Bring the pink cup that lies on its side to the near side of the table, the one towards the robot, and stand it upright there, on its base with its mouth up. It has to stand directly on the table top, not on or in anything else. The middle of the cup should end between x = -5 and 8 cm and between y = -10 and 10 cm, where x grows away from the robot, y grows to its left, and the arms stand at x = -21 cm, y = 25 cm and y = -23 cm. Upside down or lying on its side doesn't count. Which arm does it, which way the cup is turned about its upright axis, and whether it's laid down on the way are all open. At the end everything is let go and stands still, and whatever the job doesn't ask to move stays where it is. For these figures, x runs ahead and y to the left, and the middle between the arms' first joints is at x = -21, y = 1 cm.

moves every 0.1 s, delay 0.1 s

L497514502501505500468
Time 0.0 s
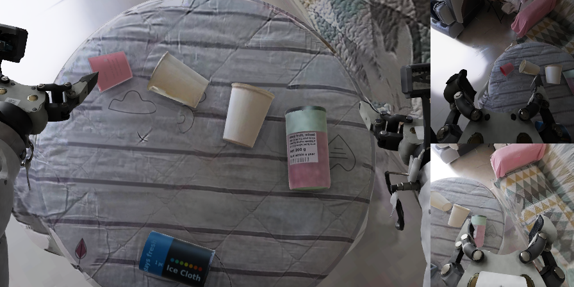C577 R563679307496557582599494509121e567674185 L441673316517556581598500479121e424671194

L493529504502511500468
L487540503500512501478
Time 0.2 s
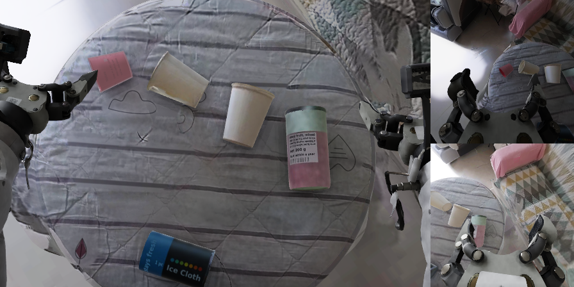C577 R563679307496557582599494509121e567674185 L442676317522554581596501473102e422670193

L487540503500512501495
L489534503501511501500
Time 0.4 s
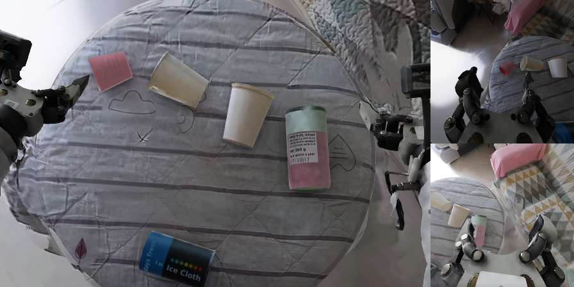C577 R563679307496557582599494509121e567674185 L440683318530554579593502464090e418669192

L489535503501512501500
L490536504501515501500
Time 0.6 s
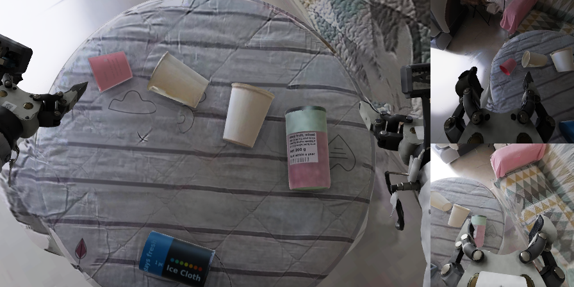C577 R563679307496557582599494509121e567674185 L438690319536553577590503456089e414668193

L491526504500510501500
L492522504501510501500
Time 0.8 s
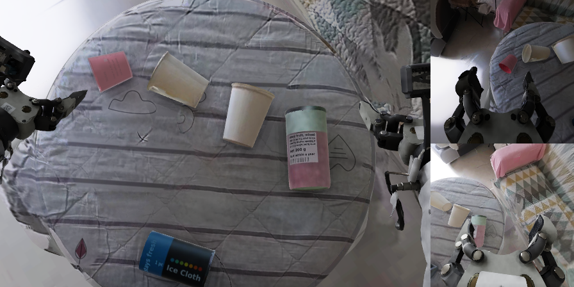C577 R563679307496557582599494509121e567674185 L437697320543553573585504447089e410667195

L497525504503516500500
L493531504501517501500
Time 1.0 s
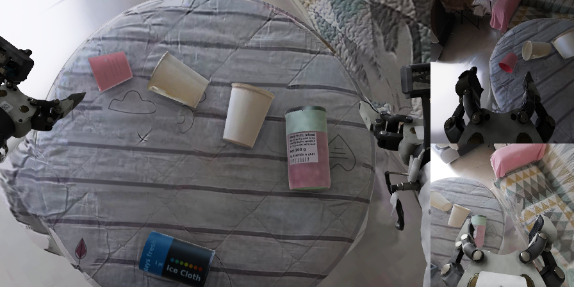C577 R563679307496557582599494509121e567674185 L436700321550551570579505439089e407666198

L495527505501517502500e468483529
L497515504501510501500e472484520
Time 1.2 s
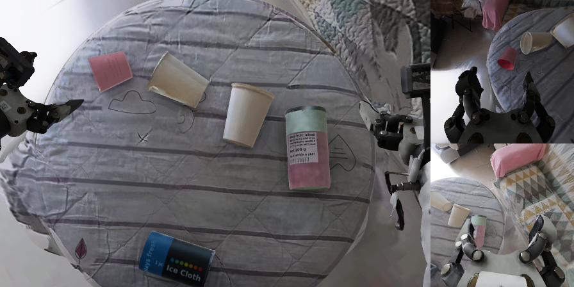C577 R563679307496557582599494509121e567674185 L436706322559550564571506430089e402664203

L498515502501511502500
L503515502502513501500
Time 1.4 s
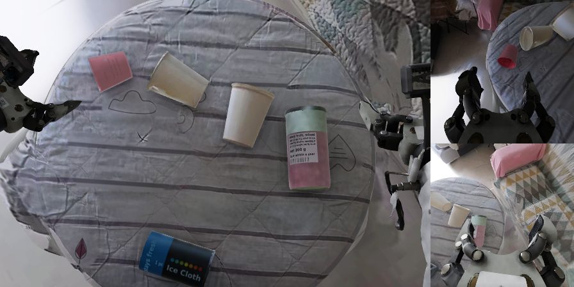C577 R563679307496557582599494509121e567674185 L435709322563550560565507425089e397661208

L499513504501510502500
L501509504501510501500e484483525
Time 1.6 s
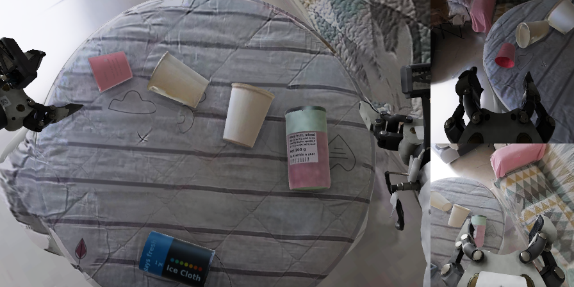C577 R563679307496557582599494509121e567674185 L436712323568550555559509419089e395659212

L503508503501510500500e483480527
L501510502500509502500
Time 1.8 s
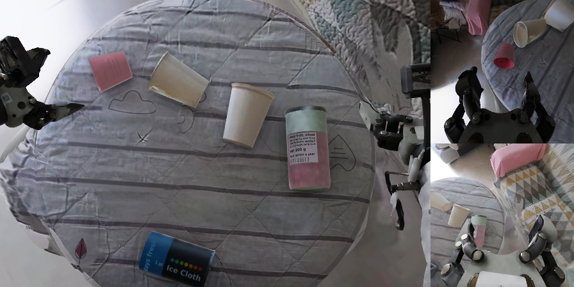C577 R563679307496557582599494509121e567674185 L437713324572548550553510416089e393656217

L502508502500508502500
L504505503501509501500
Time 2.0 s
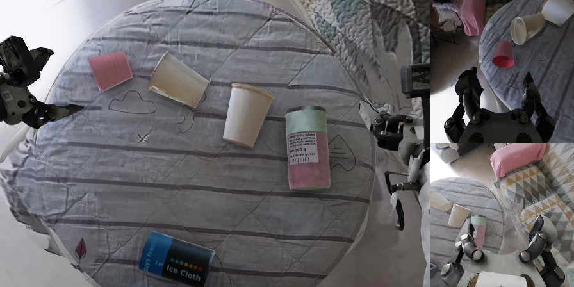C577 R563679307496557582599494509121e567674185 L437715324574549546547510413089e392653222

L505504503501510501500e498484528
L504504503501508501500e497484525
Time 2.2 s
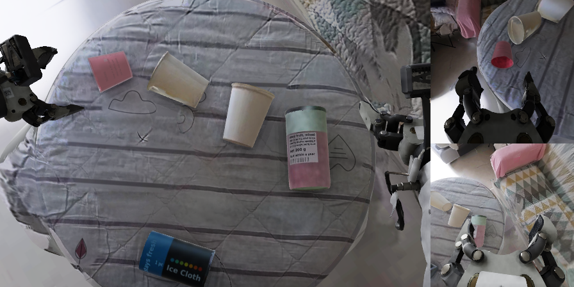C577 R563679307496557582599494509121e567674185 L438715324577549541541511410089e392652226

L500503502501504501500
L499503500
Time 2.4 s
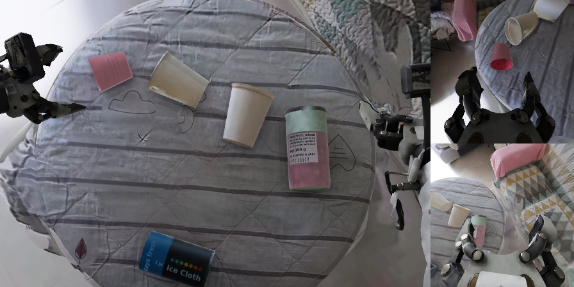C577 R563679307496557582599494509121e567674185 L439716325579549538537512408089e392649230

hold
hold
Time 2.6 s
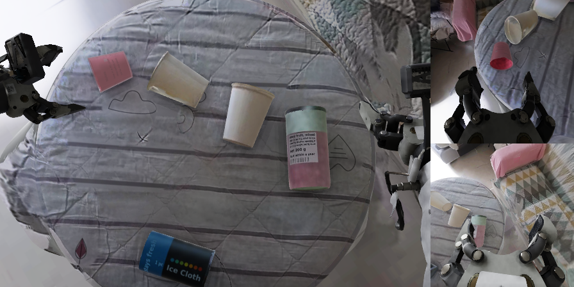C577 R563679307496557582599494509121e567674185 L439716325579549538537512408089e392649231

hold
L511506507
L520511512
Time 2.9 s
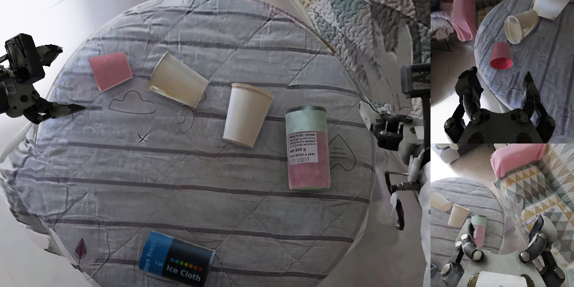C577 R563679307496557582599494509121e567674185 L439717325578549538537513408089e393649232

L524510512
L518508510
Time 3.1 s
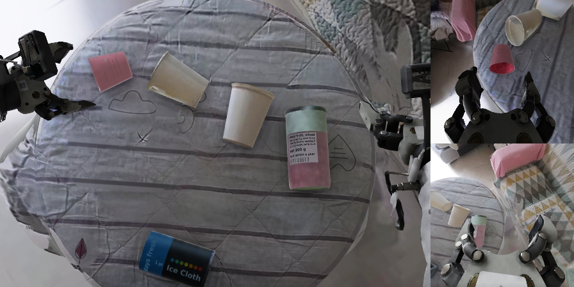C577 R563679307496557582599494509121e567674185 L444719328579549538537513408089e396650234

L512506508
L511505506e505496511
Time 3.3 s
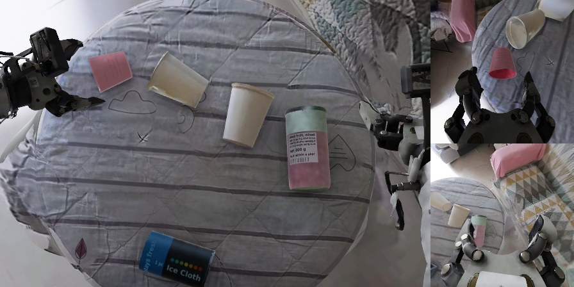C577 R563679307496557582599494509121e567674185 L447721329579549538537512408089e399650237

L509505505e503495510
L507506503
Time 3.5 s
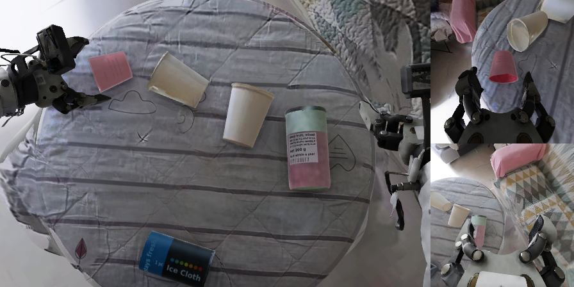C577 R563679307496557582599494509121e567674185 L449722331579548538537513408089e400649239

L506505503
L507503503
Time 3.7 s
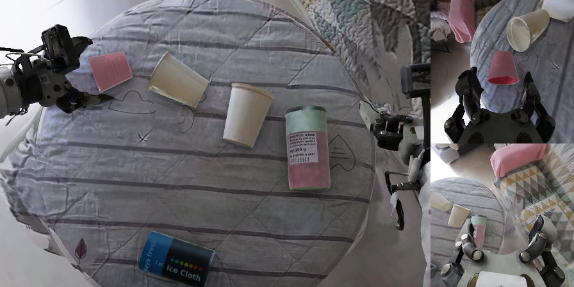C577 R563679307496557582599494509121e567674185 L450723331579549538537512408089e401649240

L507503503
L506503503
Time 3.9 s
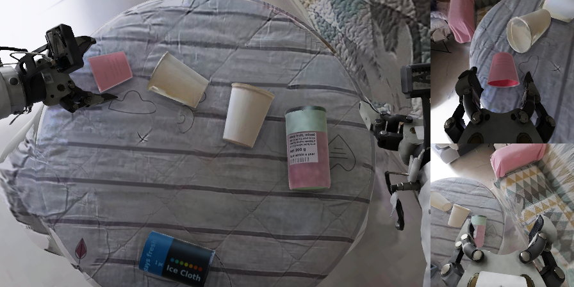C577 R563679307496557582599494509121e567674185 L451723332579549538537512408089e403649241

L505503502
L503502501
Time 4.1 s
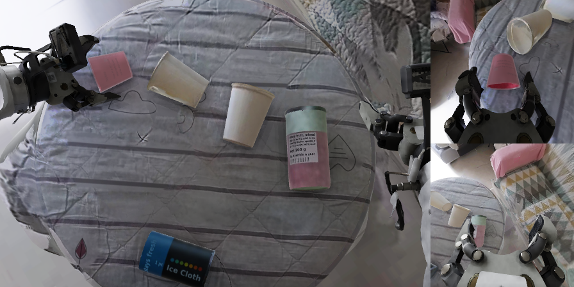C577 R563679307496557582599494509121e567674185 L452724332579549538537512408089e404649242

hold
hold
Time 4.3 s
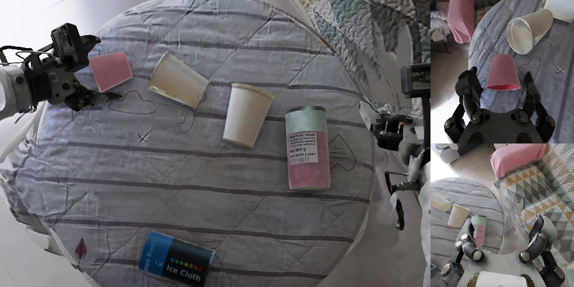C577 R563679307496557582599494509121e567674185 L452724332579549538537512408089e405649243

hold
L501500500500500500495
L500500500500500500495
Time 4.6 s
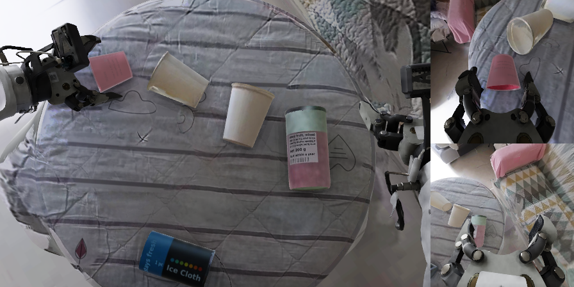C577 R563679307496557582599494509121e567674185 L453724332579549538537512408089e405649243

L500500500500500500490
L500500500500500500490
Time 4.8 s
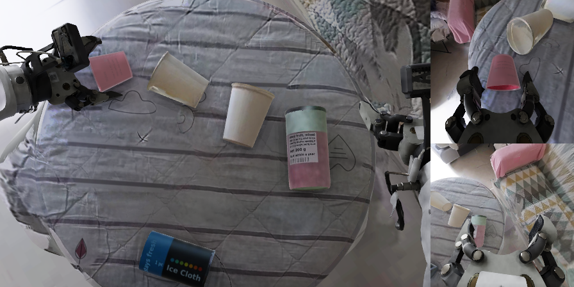C577 R563679307496557582599494509121e567674185 L453724332579549538537512408084e405649243

L500500500500500500490
L500500500500500500490
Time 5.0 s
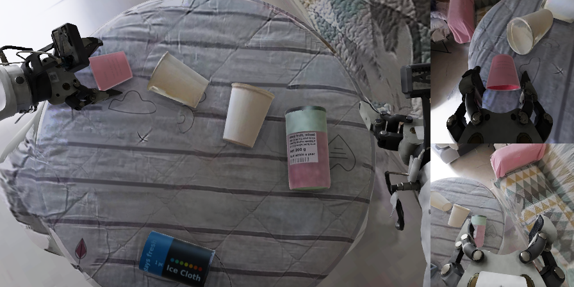C577 R563679307496557582599494509121e567674185 L453724332579549538537512408077e405649243

L500500500500500500490
L500500500500500500490
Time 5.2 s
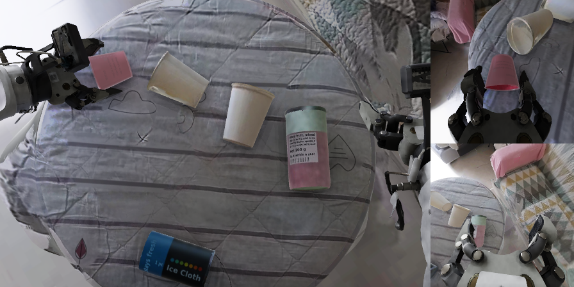C577 R563679307496557582599494509121e567674185 L453724332579549538537512408072e405649243

L500500500500500500495
L500500500500500500495
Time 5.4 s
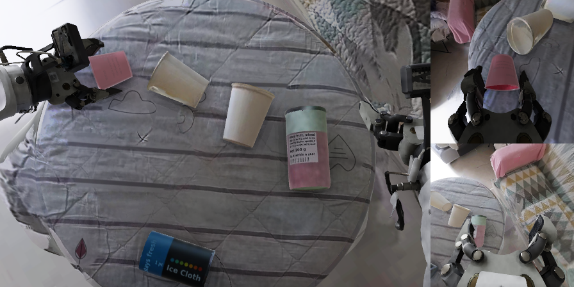C577 R563679307496557582599494509121e567674185 L453724332579549538537512408072e405649243

L501487498500502504495
L503474497501504508505
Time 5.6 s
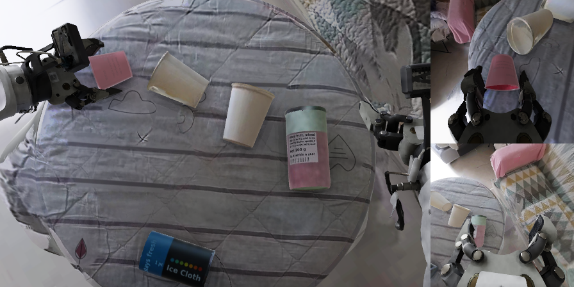C577 R563679307496557582599494509121e567674185 L453724332578550537536513408072e403649242

L508461492503508511500
L513459486503510514500
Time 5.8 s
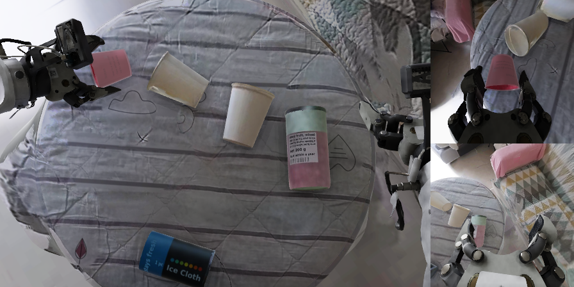C577 R563679307496557582599494509121e567674185 L453718331575556535531516406072e398648238

L516464483503509512500e473483491
L517472483503508510500e478481496
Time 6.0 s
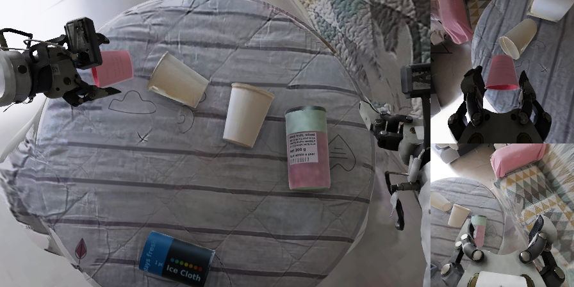C577 R563679307496557582599494509121e567674185 L456711329572562531524521405072e393646236

L508489487501505507500
L505494495
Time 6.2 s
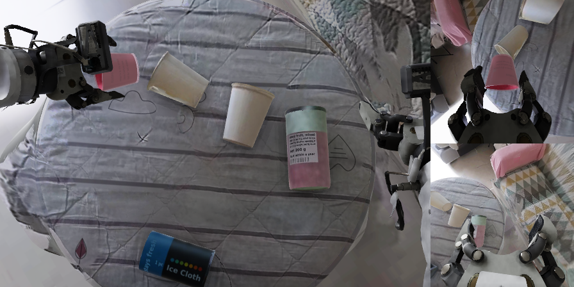C577 R563679307496557582599494509121e567674185 L459706325569566529518524404072e389643235

L499500499
hold
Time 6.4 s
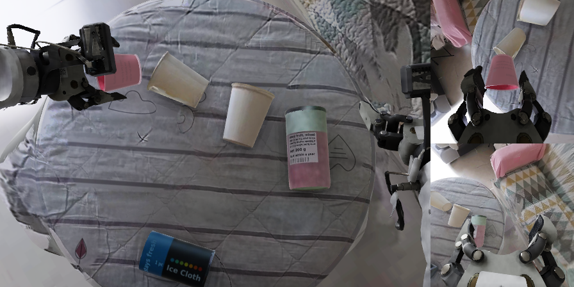C577 R563679307496557582599494509121e567674185 L459705325569567529517524404072e389642235

hold
L507493491500503505500
L515486482501506510500
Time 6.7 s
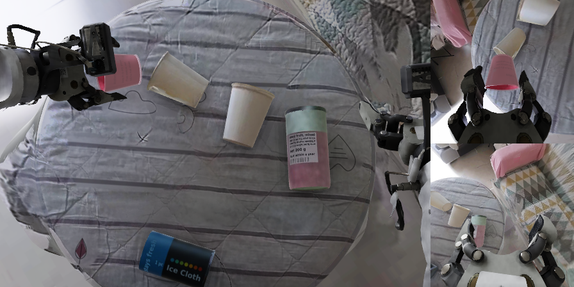C577 R563679307496557582599494509121e567674185 L459705324567568529516524404072e388642235

L524481476502509511500
L525484474502509512500e492486506
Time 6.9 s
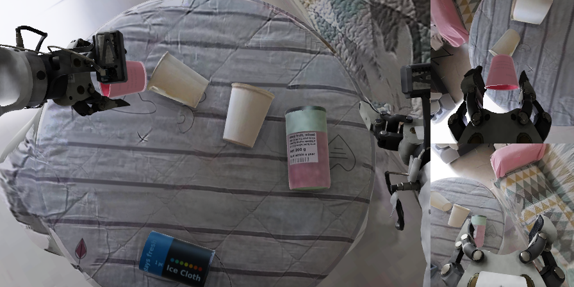C577 R563679307496557582599494509121e567674185 L462703320563573526510526404072e387641235

L522488477502508510500e494484509
L522491476502509511500
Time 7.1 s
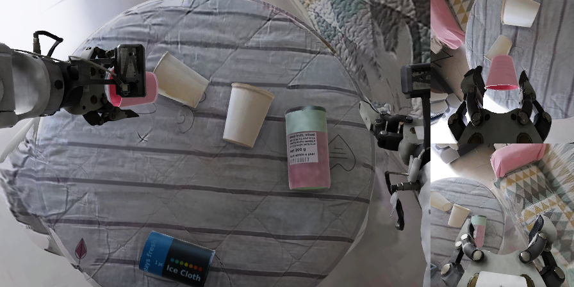C577 R563679307496557582599494509121e567674185 L467700315558577524502528404072e386639236

L523493475502508512500
L525491476502508510500
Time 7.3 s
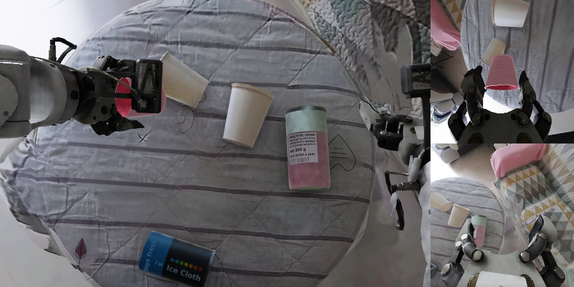C577 R563679307496557582599494509121e567674185 L470699311552582522495529405072e386637237

L525493476501508510500
L525495474502508511500e510494517
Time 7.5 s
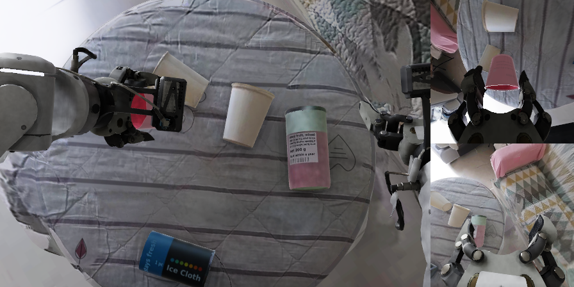C577 R563679307496557582599494509121e567674185 L474697306547586521487530405072e387637239

L526495475502508510500e510493518
L524498475502508511500
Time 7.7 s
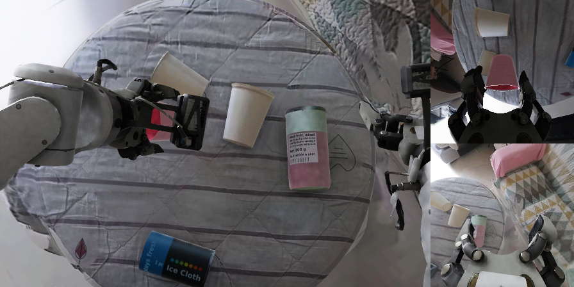C577 R563679307496557582599494509121e567674185 L479697301541589520480530407072e389636242

L525499475502508512500
L525499475501508510500
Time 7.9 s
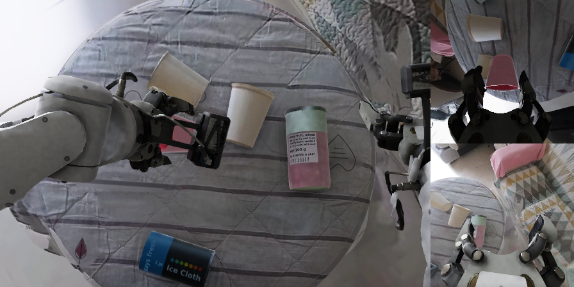C577 R563679307496557582599494509121e567674185 L483697296534592520473530408072e393636245

L525500475501508510500
L525503474502509511500
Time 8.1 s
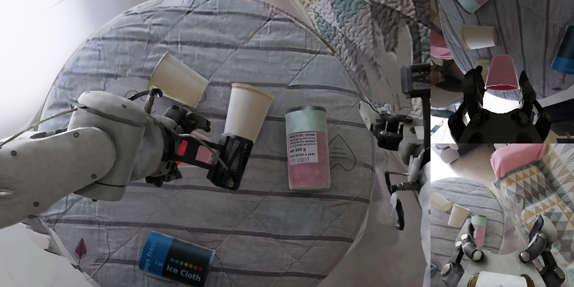C577 R563679307496557582599494509121e567674185 L487697291528594519466528410072e398637249

L526503474501509510500e527491524
L524505475501508510500e530487526
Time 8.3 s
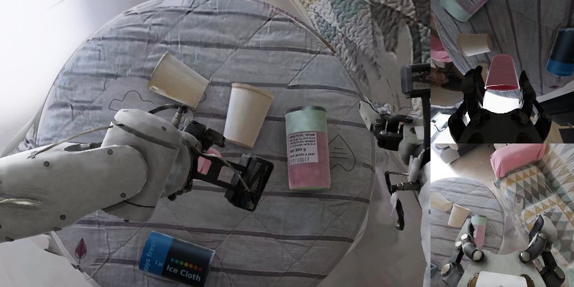C577 R563679307496557582599494509121e567674185 L492697286522596519459526413072e403637252

L522506478503508513500
L521507477502508511500
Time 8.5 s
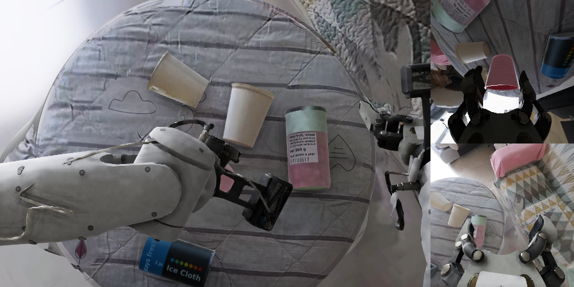C577 R563679307496557582599494509121e567674185 L496698281515597519453524415072e410635257

L523509476501508511500e539491518
L522513476501508512500e545487518
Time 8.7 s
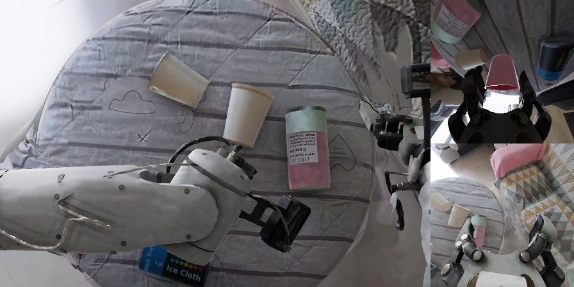C577 R563679307496557582599494509121e567674185 L501700276508598520447521418072e418635260

L520512480502508511500
L518516481502508511500
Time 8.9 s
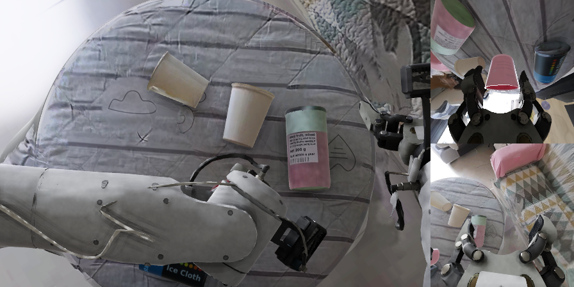C577 R563679307496557582599494509121e567674185 L505703271502598521441518421072e426633263

L518520480502508513500e552483509
L516518482502508512500e550483506
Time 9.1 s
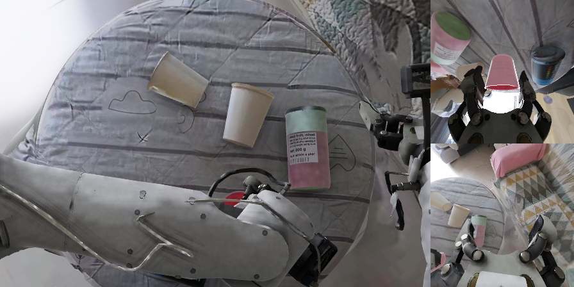C577 R563679307496557582599494509121e567674185 L509706267495597522436514424072e435631264

L512518489503507510500
L508520492502506509500
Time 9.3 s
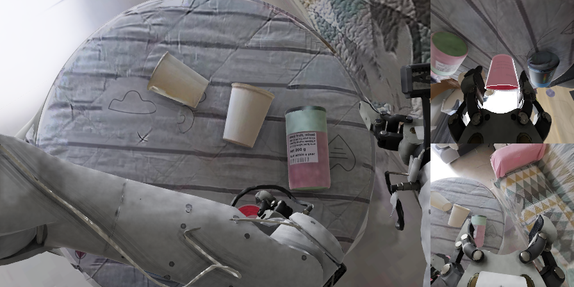C577 R563679307496557582599494509121e567674185 L512710264489596524431510428072e445629264

L506519492501505509500e533494495
L505515494501504507500e530488497
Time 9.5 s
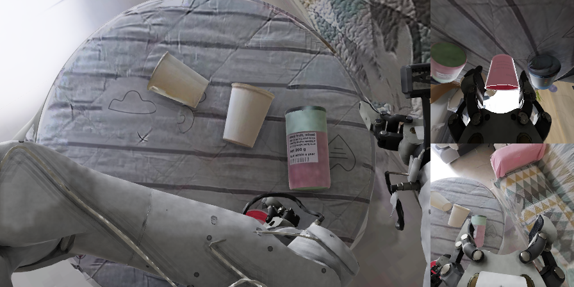C577 R563679307496557582599494509121e567674185 L513714262484595525428506431072e451629263

L504510498502504505500
L501509499501502504500
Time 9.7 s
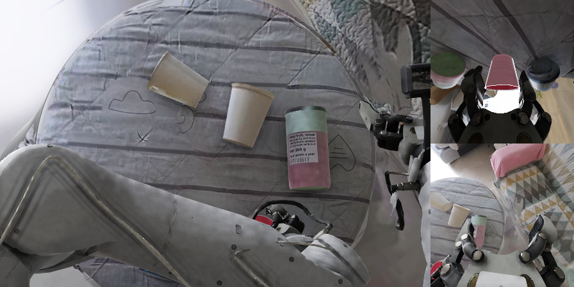C577 R563679307496557582599494509121e567674185 L514717261480594527426504433072e457627262

L501509498500502503500e516490498
L500508498500502503500e517486499
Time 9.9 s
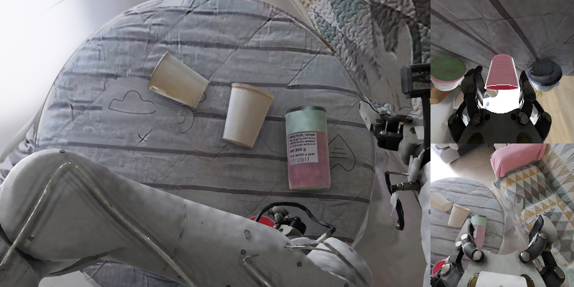C577 R563679307496557582599494509121e567674185 L515719260479594527425502434072e460626261

L500505502501502503500
L500506502501501502500
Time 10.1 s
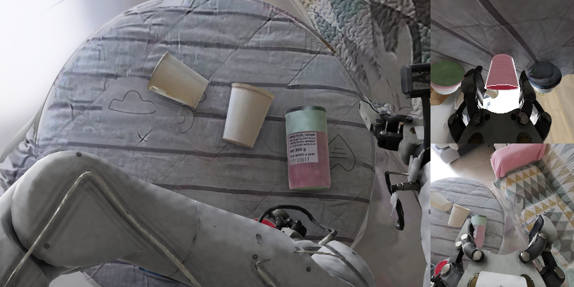C577 R563679307496557582599494509121e567674185 L515720260477593528424501435072e463624261

L500507500500501502500
L500505498e510494497
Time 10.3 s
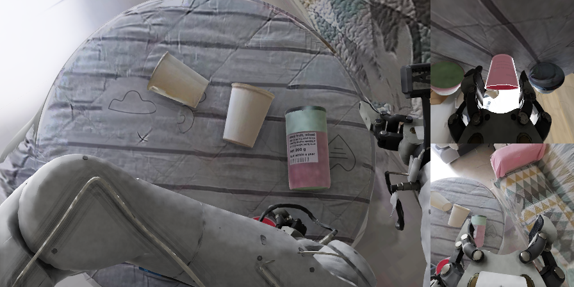C577 R563679307496557582599494509121e567674185 L515721261476593529424500435072e464624260

L501503498e508493499
L500502499
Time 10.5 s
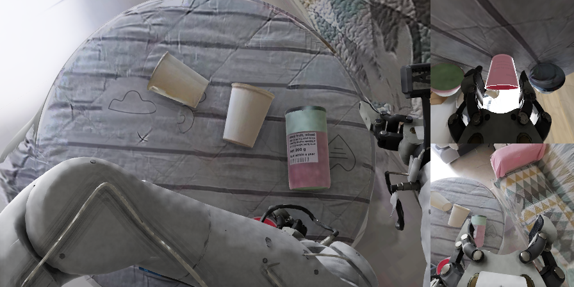C577 R563679307496557582599494509121e567674185 L515721261475592529423500436072e465623260

L500502499
L500502498
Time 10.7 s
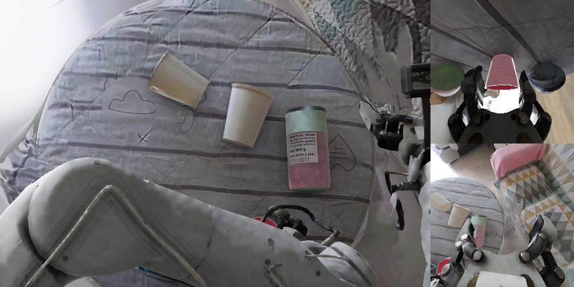C577 R563679307496557582599494509121e567674185 L515721261475592529423500436072e466622260

L500502498
L500502498
L500502498
L500502498
L500502498
L500502498
L500502498
L500502498
L500502498
L500503498500500500523
L500504498500500500523
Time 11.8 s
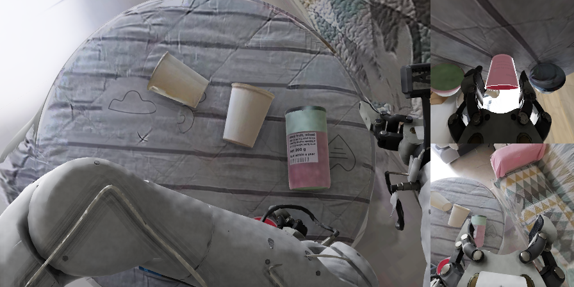C577 R563679307496557582599494509121e567674185 L515722261475592529423500436075e466622259

L499492499500500500516
L500479499
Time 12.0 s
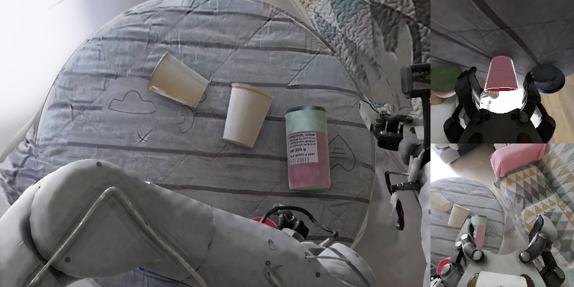C577 R563679307496557582599494509121e567674185 L515722260475592529423500436092e466622260

L501461497
L501449495e499459511
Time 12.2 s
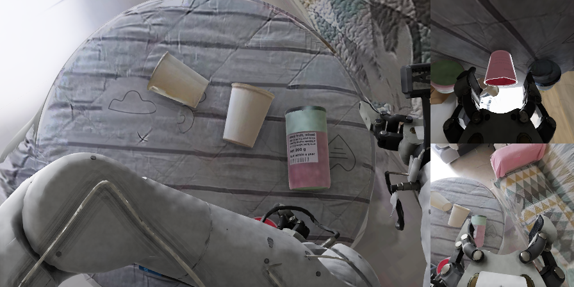C577 R563679307496557582599494509121e567674185 L514717260475592529423499436094e465619261

L502450496e502455509
L502456501
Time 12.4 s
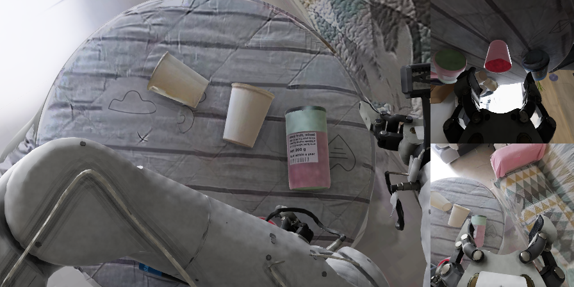C577 R563679307496557582599494509121e567674185 L514707258475593528424499435094e465612263

L502475501
L501491501e501490500
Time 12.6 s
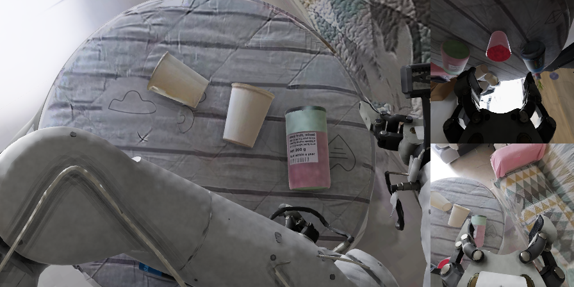C577 R563679307496557582599494509121e567674185 L515700258475592529423500436094e465606264

Le502495500
hold
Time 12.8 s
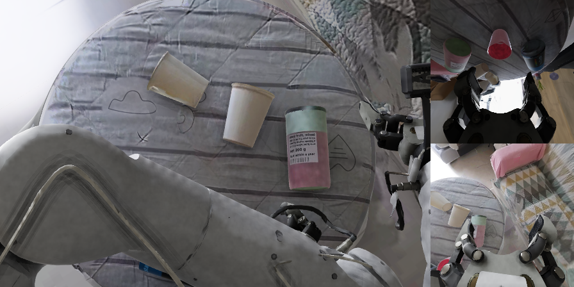C577 R563679307496557582599494509121e567674185 L515698258476593529423500436094e465604264

hold
hold
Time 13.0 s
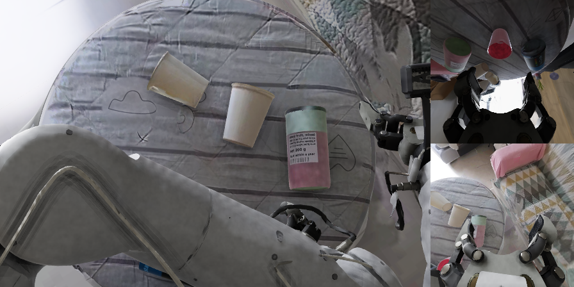C577 R563679307496557582599494509121e567674185 L515698259476593529423500436094e465604264

hold
hold
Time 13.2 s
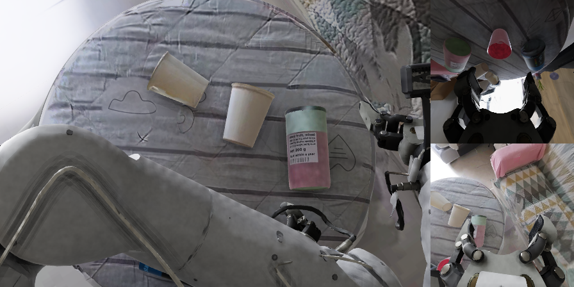C577 R563679307496557582599494509121e567674185 L515698258476593529423500436094e465604264

hold
hold
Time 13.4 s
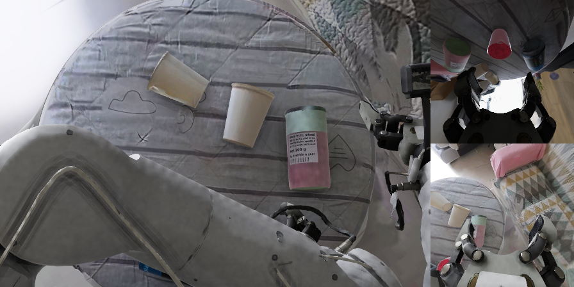C577 R563679307496557582599494509121e567674185 L515698258476593529423500436094e465604264

hold
hold
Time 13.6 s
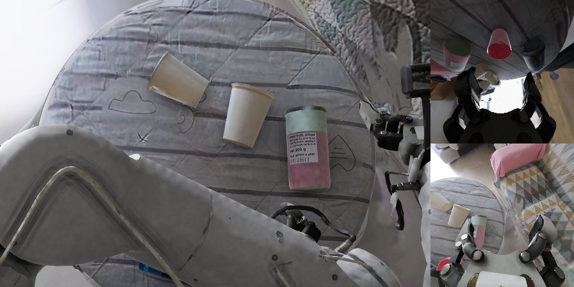C577 R563679307496557582599494509121e567674185 L515698258476593529423500436094e465604264

hold
hold
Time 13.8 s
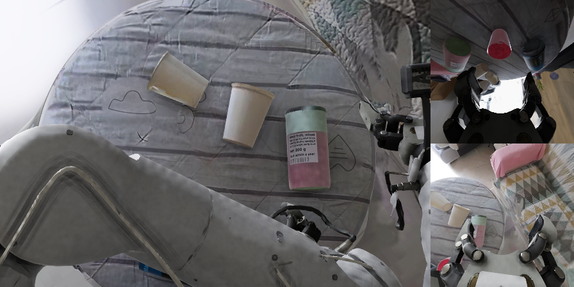C577 R563679307496557582599494509121e567674185 L515698258476593529423500436094e465604264

hold
hold
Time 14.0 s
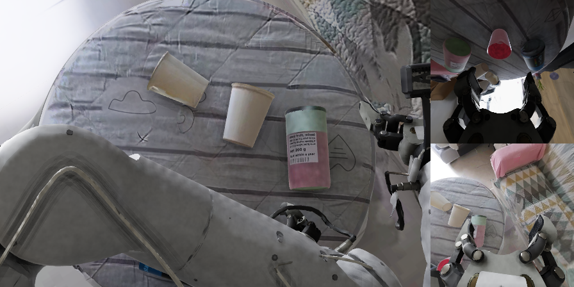C577 R563679307496557582599494509121e567674185 L515698258476593529423500436094e465604264

done
